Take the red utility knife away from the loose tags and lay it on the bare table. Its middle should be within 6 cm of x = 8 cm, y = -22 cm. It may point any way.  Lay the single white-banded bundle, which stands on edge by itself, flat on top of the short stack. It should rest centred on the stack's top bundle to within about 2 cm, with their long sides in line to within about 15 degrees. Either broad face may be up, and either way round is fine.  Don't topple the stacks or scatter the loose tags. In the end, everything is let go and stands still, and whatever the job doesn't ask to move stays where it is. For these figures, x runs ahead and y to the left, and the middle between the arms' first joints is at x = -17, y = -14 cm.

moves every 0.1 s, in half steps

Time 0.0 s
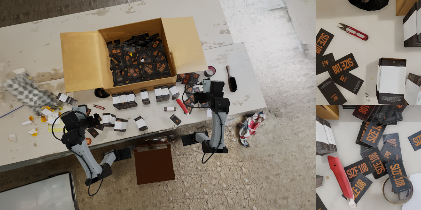C579 R570735312489589543597501522098 L397734276491588547598500518098

R477522491504504499500
R456544484506508499500
R429572472516514502500
R418576473528522504500
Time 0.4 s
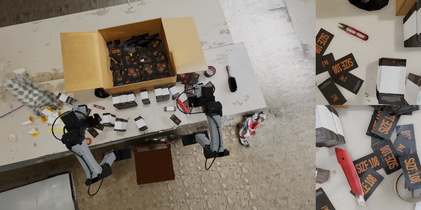C579 R561746306490590542597500524098 L397734276491588547598500518098

R417582479538530506500
R418578490544536512500
R423580497549538517500
R424578499552540522500
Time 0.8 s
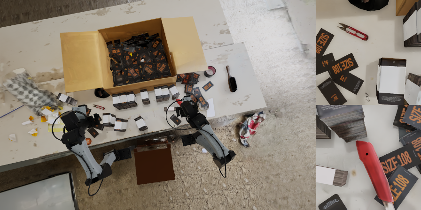C579 R545766296491584553598497521098 L397734276491588547598500518098

R427574496555540529500
R426570493558538534500
R429570488564538543500
R432568485569538550500
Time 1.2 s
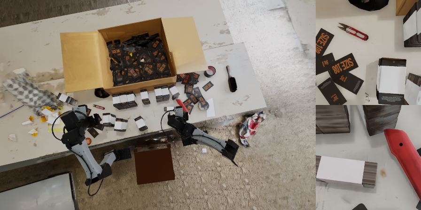C579 R534786288490571570599499515098 L397734276491588547598500518098

R447544498564538551500
R460512512560538552500
R474476525548532550500
R485464523534524540500
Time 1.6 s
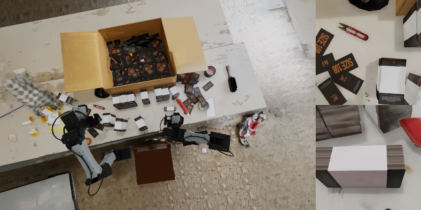C579 R528795287490554583599509507098 L397734276491588547598500518098

R494464517522516528500
R499474512515510516500
R505482507510508508500
R507486506509506504500
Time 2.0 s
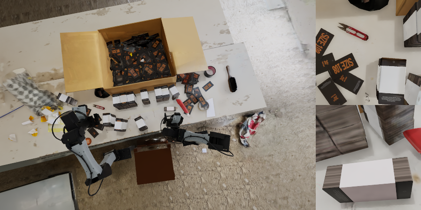C579 R527792289488547587598520503098 L397734276491588547598500518098

R507490504508504502500
R506494501
hold
hold
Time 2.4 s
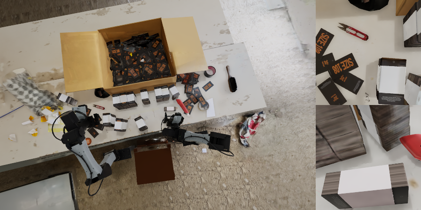C579 R528791289490544589598521501098 L397734276491588547598500518098

hold
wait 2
R498506510
R497510522
R494514538
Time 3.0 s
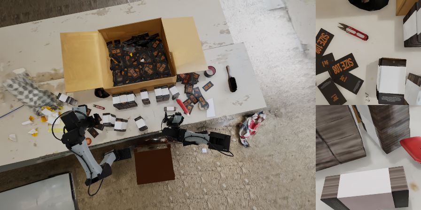C579 R528791291490543590598521500098 L397734276491588547598500518098

R489520547
R479520540496496499500
R468518534496492501500
R460514522497492503500
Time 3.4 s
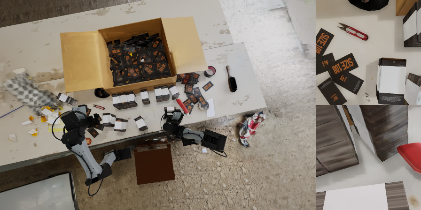C579 R528794297494543590598518498098 L397734276491588547598500518098

R460510515497492505500
R459508511498494508500
R456504513498494508500
R460510512498496508500
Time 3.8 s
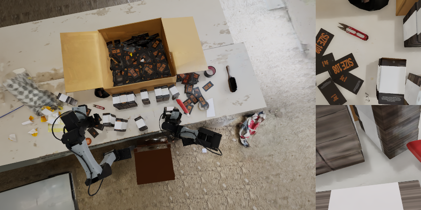C579 R526797298493544590598518499098 L397734276491588547598500518098

R467516509496496507500
R476520507497496497500
R480520506498496491500
R484516507499496487500
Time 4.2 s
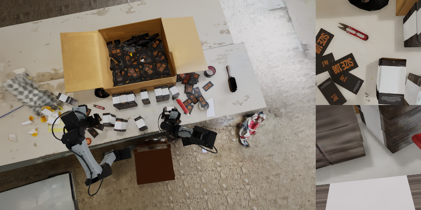C579 R524801298494545589599514500098 L397734276491588547598500518098

R487514505500496484500
R490512506500498480500
R492512506499498475500
R495512505499498475500
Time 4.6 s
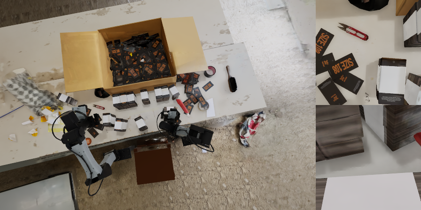C579 R524803299498545589600505500098 L397734276491588547598500518098

R497510503500498482500
R498508502499498487500
R498504502500500492500
R496504501499500494500
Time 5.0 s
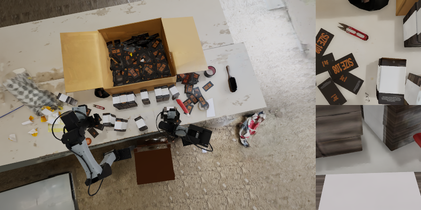C579 R524803299499545589600501501098 L397734276491588547598500518098

R495504503499500494500
R493504503
R496502501
hold
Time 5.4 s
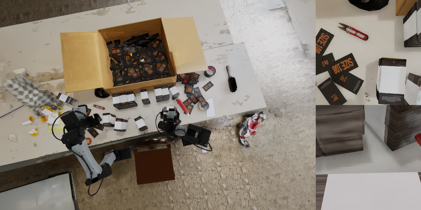C579 R524804299500545589600499500098 L397734276491588547598500518098

hold
hold
hold
R498500500500498500474
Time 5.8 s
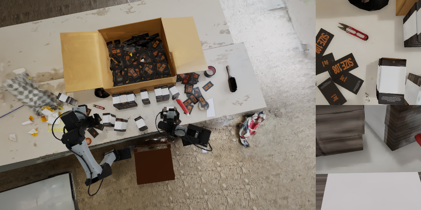C579 R524804299501545589600498500094 L397734276491588547598500518098

R498500500500498500474
R498500500500500500483
R498500500500500502482
R498500500500500502482
R500482502497500503490
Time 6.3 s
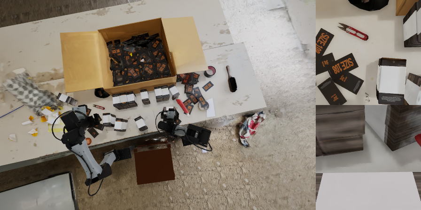C579 R524804299501545589600497501091 L397734276491588547598500518098

R498464500497500505490
R491456496476508523490
R479454491458514542490
R474462480438520549490
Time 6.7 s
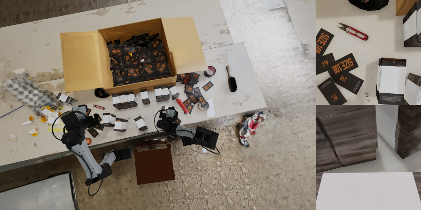C579 R519795299496553585599511498091 L397734276491588547598500518098

R479478467426524547490
R484496451415526540490
R485504439411528539490
R486510433409532539490
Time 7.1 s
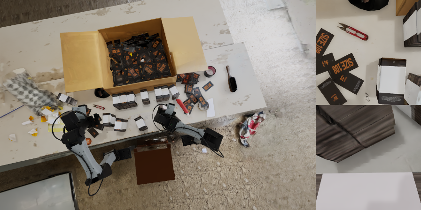C579 R513790296489577563593530479091 L397734276491588547598500518098

R481512428410536537490
R476518427408538537490
R470524425408540535490
R467528427407542532490
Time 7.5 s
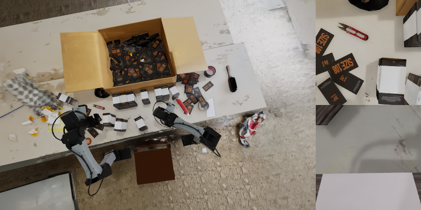C579 R509792288483594530581531451091 L397734276491588547598500518098

R463524428409544533490
R462520434409544533490
R463514438409544531490
R470514450418540527490
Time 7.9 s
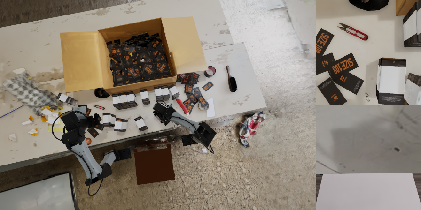C579 R504797282474596496565514425091 L397734276491588547598500518098

R474512459427536523490
R481522467449524517490
R485530476466514513490
R488528481479508512490
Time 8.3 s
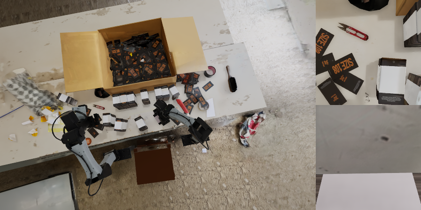C579 R502802279468592480556501417091 L397734276491588547598500518098

R495526485484506509490
R497518487488506508490
R498512491488506506490
R500508490488504506490
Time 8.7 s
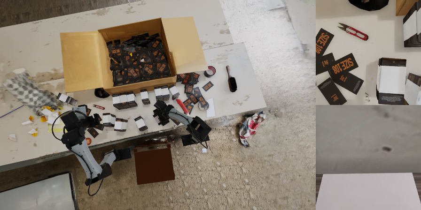C579 R501805279466592479555501417091 L397734276491588547598500518098

R503504488489504504490
R503502486489504504490
R505502487487504503490
R505502487487504503490
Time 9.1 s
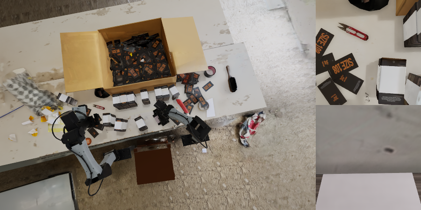C579 R501805279465591478555501416091 L397734276491588547598500518098

R505500489489504502490
R504500491492502500490
R502500492
R503500497
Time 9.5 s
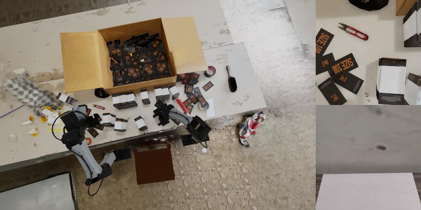C579 R501805278463590476554499416091 L397734276491588547598500518098

hold
hold
hold
hold
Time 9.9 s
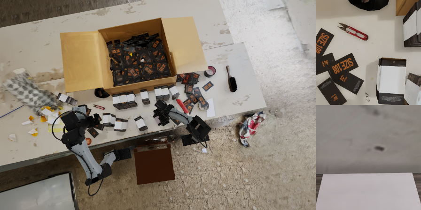C579 R501805277464590475554498416091 L397734276491588547598500518098

hold
hold
hold
hold
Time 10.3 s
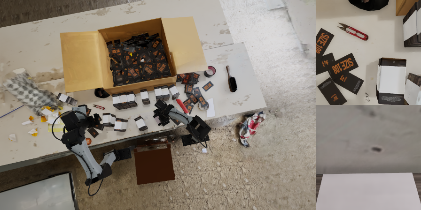C579 R501805277464590475554498416091 L397734276491588547598500518098

R500500502502500500514
R500500502502500500509
R500500502502500500507
hold
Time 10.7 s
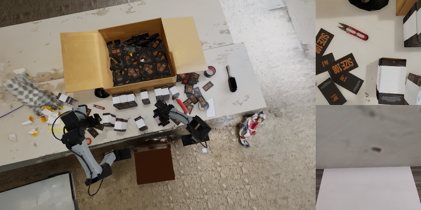C579 R501805277464590475554498416098 L397734276491588547598500518098

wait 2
R500490502
R502482502
R505466505
R508450508
R510434512 L536504504496500499500
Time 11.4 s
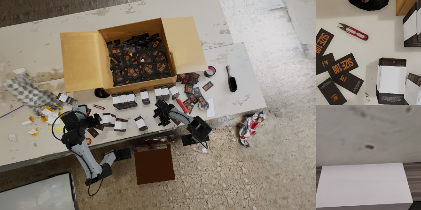C579 R503804277465590474553496415098 L397734276491588547598500518098

R509428514 L572508508494500499500
R519432508514484501500 L618514512491500496500
R528440504523470497500 L638520508489494495500
R549446503540452495500 L645524504491488496500
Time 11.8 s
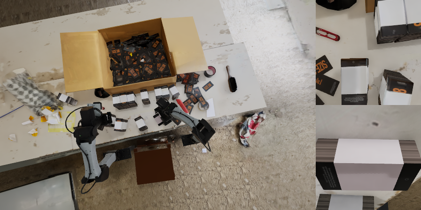C579 R505794279465591477558502419098 L419735280497589545600499507098

R565450504551442493500 L642530505490480498500
R586458509559434493489 L638534508492476500493
R605474509561430491489 L635534512496474501493
R616494520562428489483 L635524512503472503492
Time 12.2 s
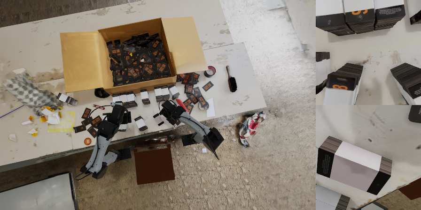C579 R517787279469595493579522442085 L447742280498592539600500506091

R618502533562424489489 L635514512511472505500
R611504544560420489484 L637516510518472504494
R602504550560416487489 L636526508519470506500
R592504554561414485485 L631538503521470505494
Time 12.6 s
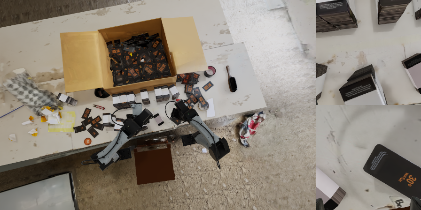C579 R536789284472596508593529476064 L473747280493590542599503510083

R586504556563412483490 L631546503523468505500
R579500559566412480493 L621562492526468504494
R575498560568412479500 L618574488526466504495
R561496557569414477500 L597592477526462504500
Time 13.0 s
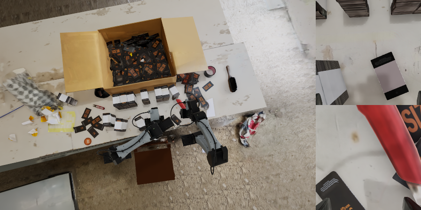C579 R551791291474593524596522516055 L496760275485587548598506520076

R552496553571414475500 L588604475524460501500
R525494543562422481500 L560620470524454501500
R508490537553430485500 L542632468524450501500
R491484531539450492500 L514616483526452502500
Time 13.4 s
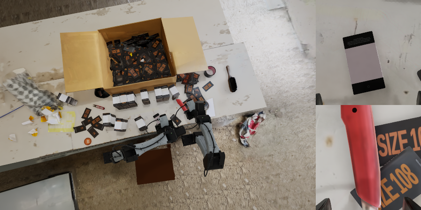C579 R558793295473589537587506549055 L508781269475583551593505538076

R486482526527466498500 L493602494523454505500
R487482520518480500500 L483556504520468504500
R490484516514488501500 L484522509516480504500
R491486514512492503500 L484500507513490505500
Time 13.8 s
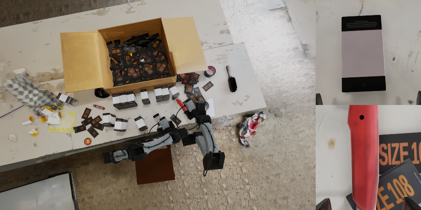C579 R557793296471587539582502557055 L509791268469580551586501551076

R491486514511494505500 L482498506510494508500
R492488510509496504500 L482498506508496510500
R494490507505498503500 L480498506506498510500
R497496503 L481500502504500511500
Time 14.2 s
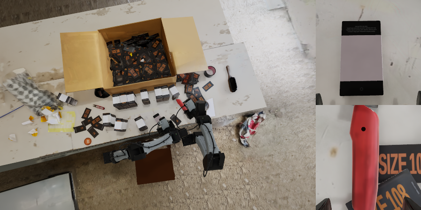C579 R556791298468585542580500559055 L509791269468578553585498553076

L484502500502500511500
L488502499500500508500
L492504498
L497504497
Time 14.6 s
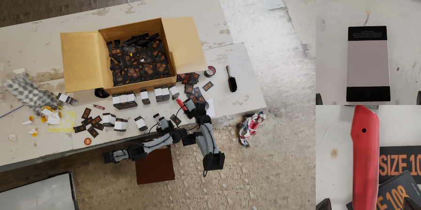C579 R556791298468585542580501560055 L507791269465577554585501553076

hold
hold
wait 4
R494510509 L496508509
R486522517500502500500 L490516518
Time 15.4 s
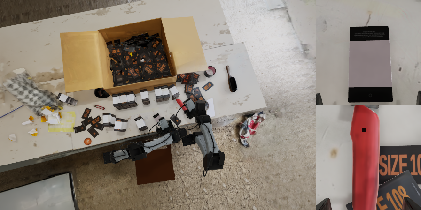C579 R556792298468585541580501559055 L506791269464576554585502553076

R479536528502506498500 L483528529
R474546535502508498500 L483532541
R479546536505508497500 L485532550501502494500
R487540538507508497500 L491526551504502491500
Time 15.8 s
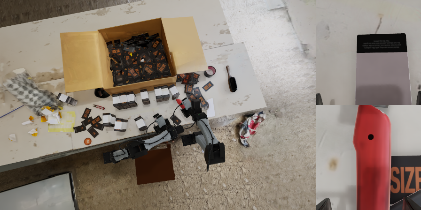C579 R552800301468587539581503559055 L501799273461576551584507554076

R495522532511508498500 L501512539504504491500
R496520528511506498500 L510510529505506489500
R495518523509504498500 L514510520504506491500
R494524519505504497500 L511514515504504491500
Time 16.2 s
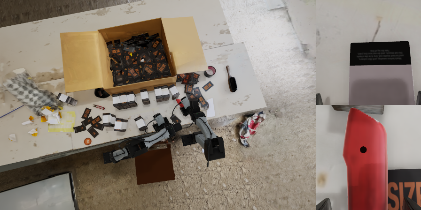C579 R551804304469586541582502558055 L500803276462577552584506554076

R497518514 L511506515504502491500
R500508510505502497500 L511508515504502493500
R503502507 L510508512503502495500
R502502502 L508512512
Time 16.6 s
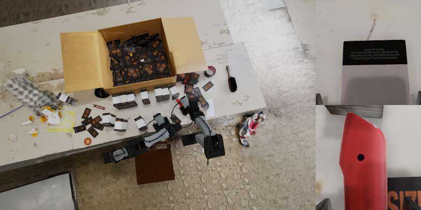C579 R550805306469585542582502557055 L500804276464577553584503553076

R502504500 L506518510
R502504498 L504520509
R502504498 L504518509
L504510509
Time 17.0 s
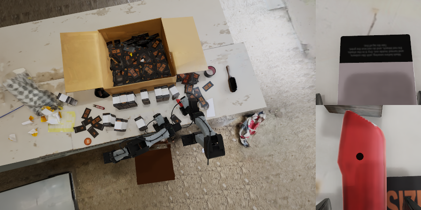C579 R550805305470585543582500557055 L500807276464577552584504553076

L506504510
L506500510
L504500509
L504500509
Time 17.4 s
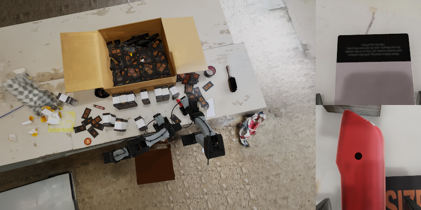C579 R551806306471585543582500557055 L501807277464577553585503553076

L504500509
L503500507
hold
hold
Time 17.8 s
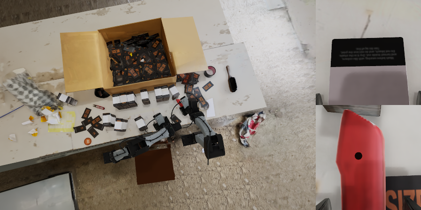C579 R551806305471585543582500557055 L501807278465577553585502553076

hold
hold
hold
R500500500500500502460 L498500500500500500460
R500500500500500502460 L498500500500500500460
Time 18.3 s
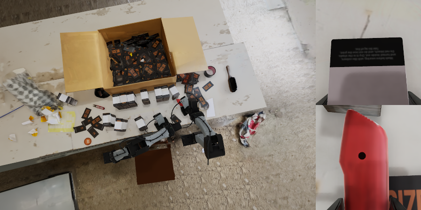C579 R550806305470585543582500557035 L501807278465577554585502553053

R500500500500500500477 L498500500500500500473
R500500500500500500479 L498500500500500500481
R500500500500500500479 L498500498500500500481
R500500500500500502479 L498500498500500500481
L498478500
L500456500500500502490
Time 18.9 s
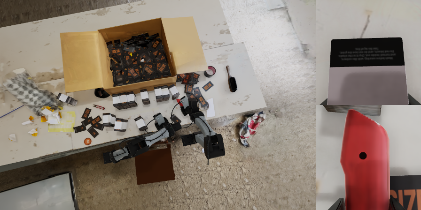C579 R551806305470585543582500557034 L501807278465577553585502553050

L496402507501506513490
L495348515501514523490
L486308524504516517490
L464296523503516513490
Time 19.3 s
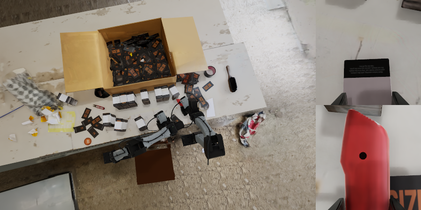C579 R550806305470585543582500557034 L502791281463574556587507548033

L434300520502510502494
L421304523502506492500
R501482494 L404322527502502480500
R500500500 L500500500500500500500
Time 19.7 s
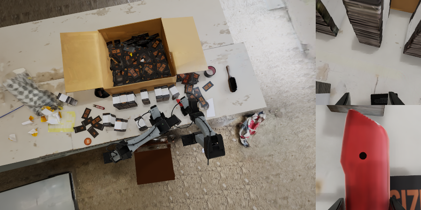C579 R550805305469585543582501557034 L491764287467574558588501548030

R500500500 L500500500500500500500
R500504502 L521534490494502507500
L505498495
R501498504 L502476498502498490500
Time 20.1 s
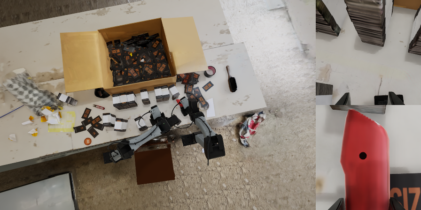C579 R550806305469585542582501557034 L492770286464574557588507547030

R501498504 L502476498502500490500
R501498504 L525500479501498488509
R501498504 L548526460501498486510
R501498504 L579566434500496484540
R501498504 L602604410498496483536
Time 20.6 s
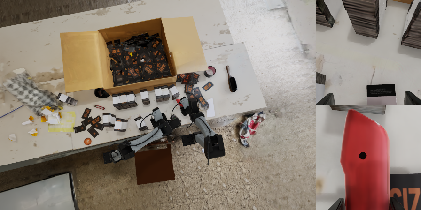C579 R550806305469585542582501557034 L498772281467574558588502547065

L595618417495494487520
L574610435495490487500
L541568464497488487500
L520536484498490489500
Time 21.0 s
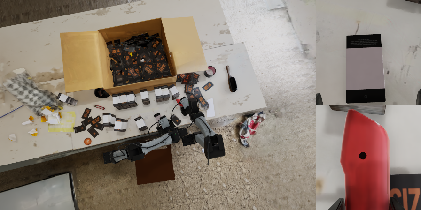C579 R550806305469585542582501557034 L508786271469576557588500547076

L510518492500492492500
L508516492497496495500
L508516492
L506516491
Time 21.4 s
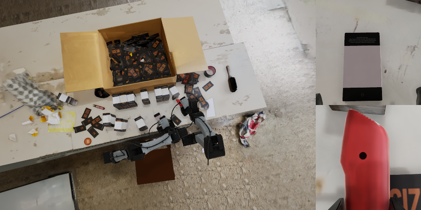C579 R550806305469585542582501557034 L509786271470577557587497550076

L506514493
L503512495
L503510497
L500506498
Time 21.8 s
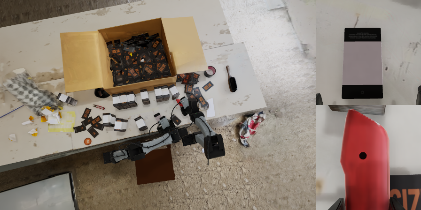C579 R550806305469585542582501557034 L509788270470578555586498551076

hold
hold
hold
hold
L492508508
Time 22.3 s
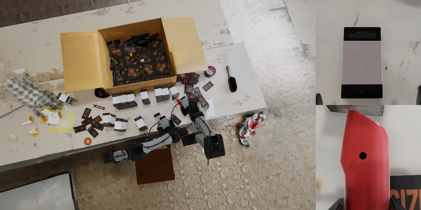C579 R550805305470585543582501557034 L510788270470578555586498551076

L486518517502500502500
L477530528501502504500
L475534539501502504500
L471536547501502504500
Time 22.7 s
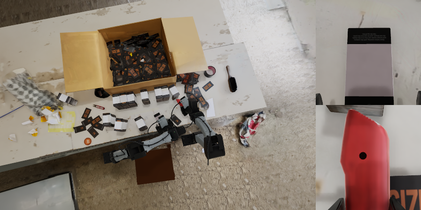C579 R550805305470585543582501557034 L506795273467578554586501551076

L477532548
L486520536503506503500
L494518527504506501500
L500518520504506501500
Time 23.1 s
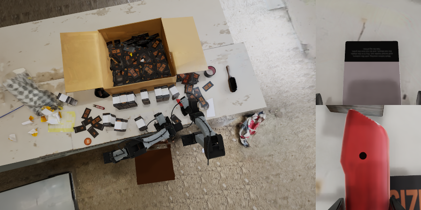C579 R550805305470585543582501557034 L503800277467578553586501551076

L496522518505504503500
L495518515503504503500
L495518513503504505500
L493518513503504505500
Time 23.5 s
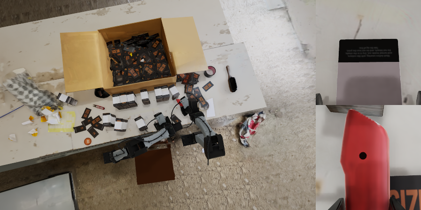C579 R550805305470585543582501557034 L503803278468578554586501550076

L495518511503502505500
L492520510503502505500
L493520511503502505500
L492518510503502505500
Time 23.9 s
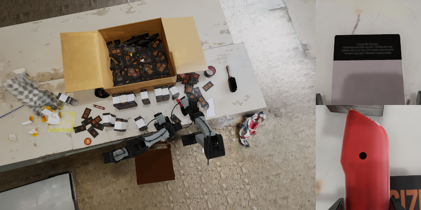C579 R550805305470585543582501557034 L503806278468578554587501550076

L493512511503502505500
L492508508503502505500
L492504508503502505500
L492502508503502505500
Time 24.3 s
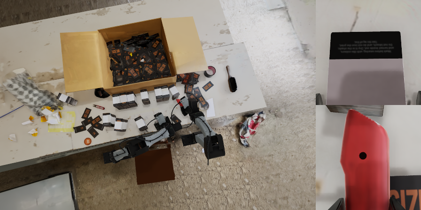C579 R550805305470585543582501557034 L504807278469578554587500550076

L492500508503502505500
L492500508503502507500
L492500508503502507500
L492500506
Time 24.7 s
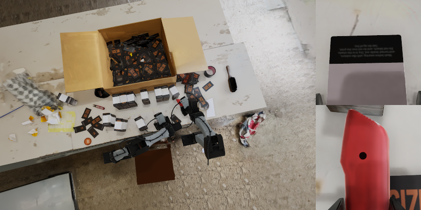C579 R550805305470585543582501557034 L503807279468577555587501550076

L495498503
hold
hold
hold
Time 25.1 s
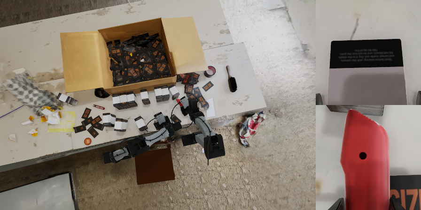C579 R550805305470585543582501557034 L503807279467576555587502549076

hold
L498500498500498500460
L498500498500498500460
L498500498500498500473
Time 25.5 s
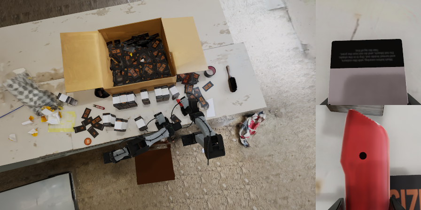C579 R550805305470585543582501557034 L502807279467576555587502549050

L500500498500500500481
L500500498500500500481
L500500498500500500481
L500478500
L500458500503500503490
L498414510519506525490
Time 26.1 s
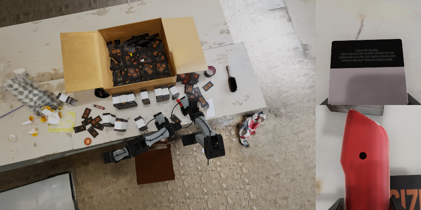C579 R550805305470585543582501557034 L501806279465576555587505549050

L501372523535512543490
L496338538553518557490
L484328535558522569490
L458320542558522569490
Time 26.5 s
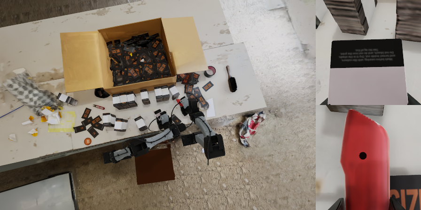C579 R550805305470585543582501557034 L502786284455552572588515545050

L445312553559520565490
L419318560552510551490
L398316563549502536490
L367332564539488519490
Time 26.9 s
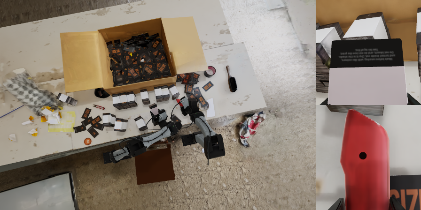C579 R550805305470585543582501557034 L490766293448523582584527546050

L352352557531480507490
L344388545523474497490
L343418534517470489490
R499482494 L342444526513466478490
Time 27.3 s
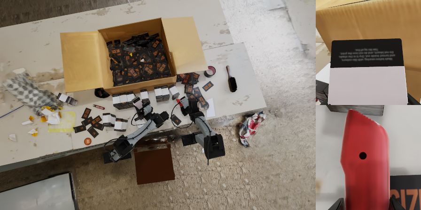C579 R550805305470585543582501557034 L463753300434516573575524562050

R501464488 L343456522511462472490
R488436462495498487490 L341474513506460464490
R475422439486498470490 L342490508501460459490
R447434418471506467490 L344504502498462454490
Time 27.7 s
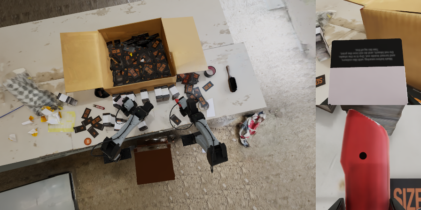C579 R544791302471585544579496561034 L435750303420525554559515579050

R439458406458520468490 L349512499497464450490
R435498418464524469490 L353520498498468446490
R428518437476522472490 L357524498498472444490
R419522461496510483490 L359526499500478445490
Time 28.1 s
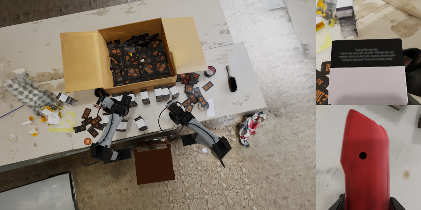C579 R527787290480593530577496563034 L406755300417547531539510591050

R403512484512500494490 L362526504502484445490
R392514504519498517490 L365524508504492448490
R378520522519498533490 L365520515507498450490
R401554531520510531490 L366514521512508458490
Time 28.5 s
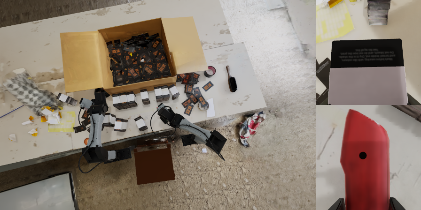C579 R510790288473590534575498566034 L379763295428568513525508596050

R428592529520520521490 L364508529517514463490
R461596518516520512490 L361502544521522472490
R480574518514516509490 L356498558523526479490
R485534521514512509490 L353490580527530488490
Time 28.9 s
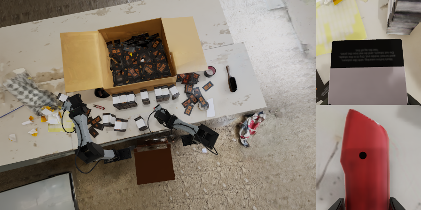C579 R505804289471588538579500561034 L354770292441580511524504597050

R488518518512508509490 L349482595530530496490
R495516511510506502490 L376472605532530503490
R505518505506504499490 L402464607533526507490
R510520502505504495490 L446454584529522509490
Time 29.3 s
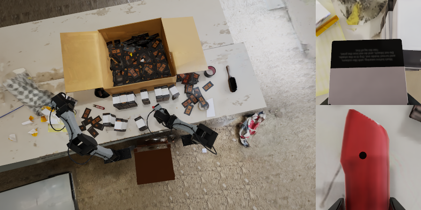C579 R502803291467585541580502560034 L335775300447583519530497595050

R510520500505502495490 L469446567526516512490
R513520499503502495490 L485446550524514512490
R513520499504502493490 L486446544524510512490
R511518498503502495490 L484446544524508514490
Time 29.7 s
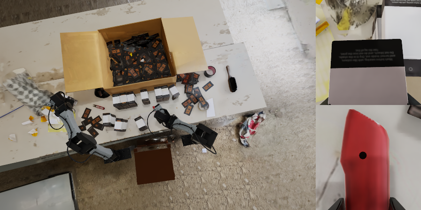C579 R503805291469585542580500560034 L334775302449583522533495594050

R506510499 L484446544522508513490
R502504500 L485448538520506513490
L486456528518504510490
L492472517513502507490
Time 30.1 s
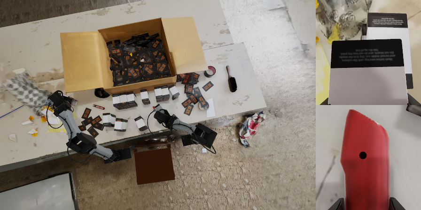C579 R503806291469585543580499559034 L332770307446579529536490593050

L496482507507502504490
L500486502
L500490498
L503490497
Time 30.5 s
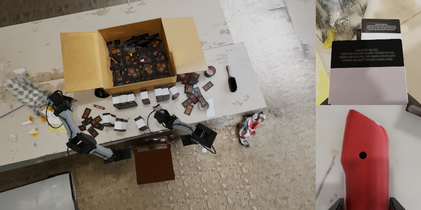C579 R503806291469585543581499559034 L332769308446578531537488592050

L503492497
L503494497
hold
L501506496
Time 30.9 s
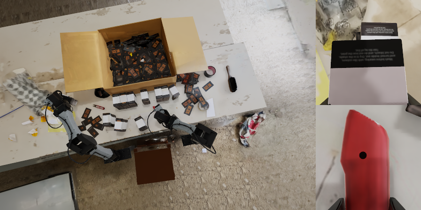C579 R503806291469585543581499559034 L332768308445577532537488592050

L501508496
L500508498
L502508498
L500508498
R502500500498500498525 L501508496
R502500500498500498525 L500508498
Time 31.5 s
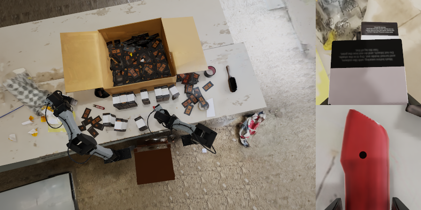C579 R503806291469585543581499559048 L332768308445577532537488592050

R502500500498500498520 L500506498
hold
L500504498
L500504500
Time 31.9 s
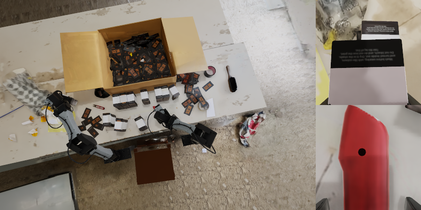C579 R504806291470585543581499559058 L332768308445577532537488592050

R503474495 L487510511
R507450487 L472516524498498500490
R508422481 L456524541
R509406477503500505500 L448534550494498499490
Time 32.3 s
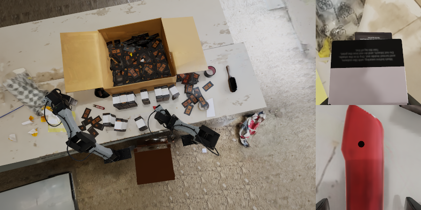C579 R505802289471586542580498559058 L329768311444576533537487592050

R511418478 L454540539493498496490
R517436477 L467540521493498496490
R521452480 L478536507493498496490
R518456482 L481530502495498497490
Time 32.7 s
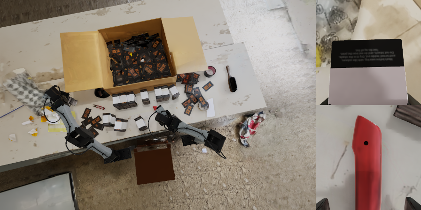C579 R506791287470585543580498560058 L325772317445577532536488592050

R513456487 L481526504
R509460488 L483526504
R506464491 L483526502
R504468493 L485526505
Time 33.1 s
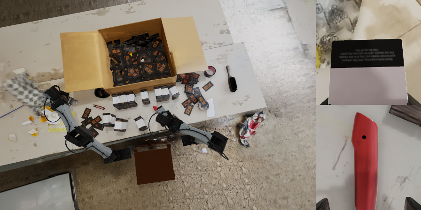C579 R509786285472586542580497559058 L324774317446578531536488593050

R501472496 L485526503
R498476498 L485530503
R496480499503500507500 L485532503
R494480499503500507500 L487532503
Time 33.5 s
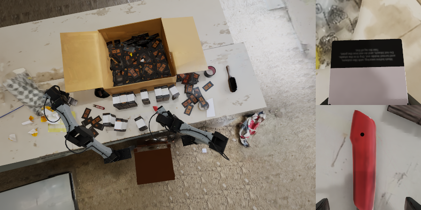C579 R509786284472586542581497559058 L323775317445578531536488593050

R494480499503500507500 L487532501
R494482499503500507500 L489532502
R494484501503500505500 L489530502
R496488501 L490530500
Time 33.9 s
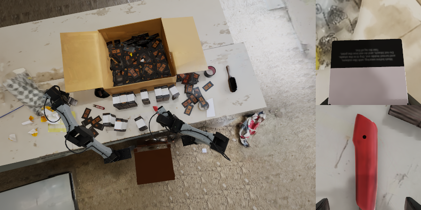C579 R509784284470585543581498559058 L323775317445578531536488593050

R496494501 L490530500
L490528500
L494518499
L498512498
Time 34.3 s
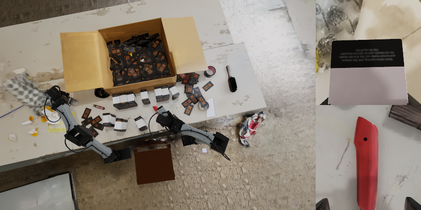C579 R508783284470585543581498559058 L322777318445577531536489593050

L501512496
L503510497
L503510497
L503510497
L503510497
L503510497
L503510497
L503510497
L503510497
L503510497497500497523
L503510497497500497523
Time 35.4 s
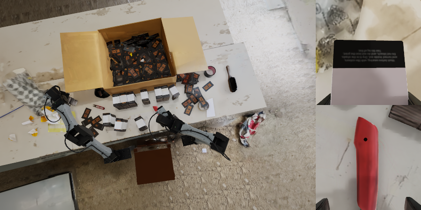C579 R508783284470585543581498559058 L322779317446578530536490593062

L502506498498500500518
L502484502
L501470506505500505500
L499468506505500505500
L503454505505500505500
L505440503505500505500
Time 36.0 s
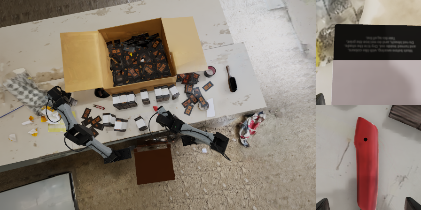C579 R508783284470585543581498559058 L322782316447581527535491593071

L515420495505500505500
L525402489507500506500
L530384474504520509500
L535374463504540511500
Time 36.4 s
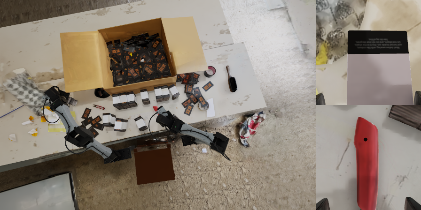C579 R508783284470585543581498559058 L325772314447579530539491592071

L538360449510554510500
L538356439514560509500
L542354442521554507500
L559354456523548505500
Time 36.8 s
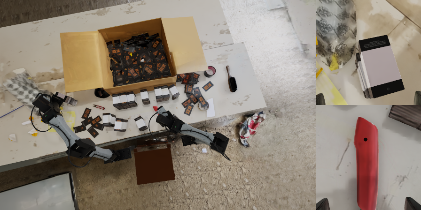C579 R508783284470585543581498559058 L328748303451573548559487580071

L592368482520538500500
L612380494515528497500
L638416507498524498500
L658450509482524498500
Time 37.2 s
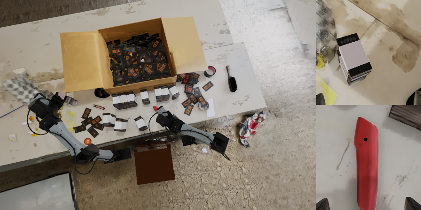C579 R508783284470585543581498559058 L344732302459570558570483570071

L656514488464530496500
L635562463452534495500
L598578455454526496500
L574574461459518499500
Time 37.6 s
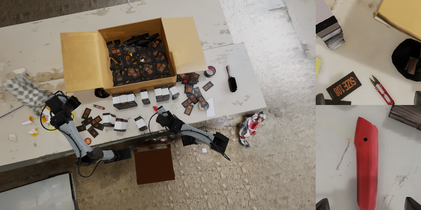C579 R508783284470585543581498559058 L364738301470581550580492560071

L542540479475510503500
L525514489487506503500
L508494492
L504492493
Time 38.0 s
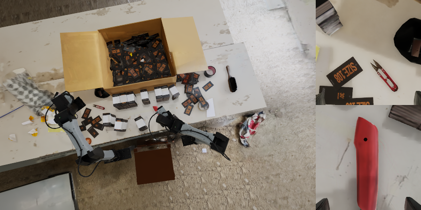C579 R508783284470585543581498559058 L369744299473586542582498557071

L503490495
L503490495
L503490497
L502490498
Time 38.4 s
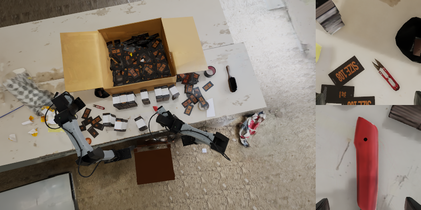C579 R508783284470585543581498559058 L369744298472586542582499557071

L502492500
L502496500
L502496502
L502496502
L502496502
L500496502
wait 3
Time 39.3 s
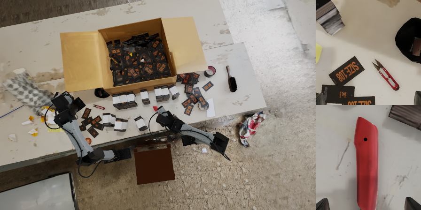C579 R508783284470585543581498559058 L369743298472586542582499557071

hold
hold
hold
hold
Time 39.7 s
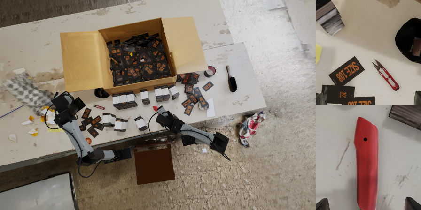C579 R508783284470585543581498559058 L369743298472586542582499557071

hold
hold
hold
hold
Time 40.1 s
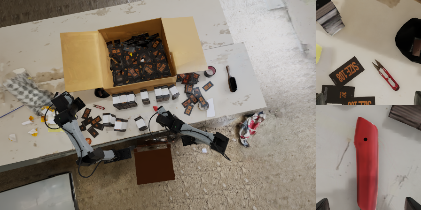C579 R508783284470585543581498559058 L369743298472586542582499557071

hold
hold
hold
hold
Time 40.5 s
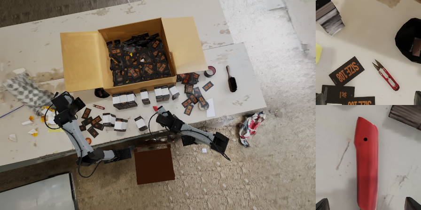C579 R508783284470585543581498559058 L369743298472586542582499557071

done
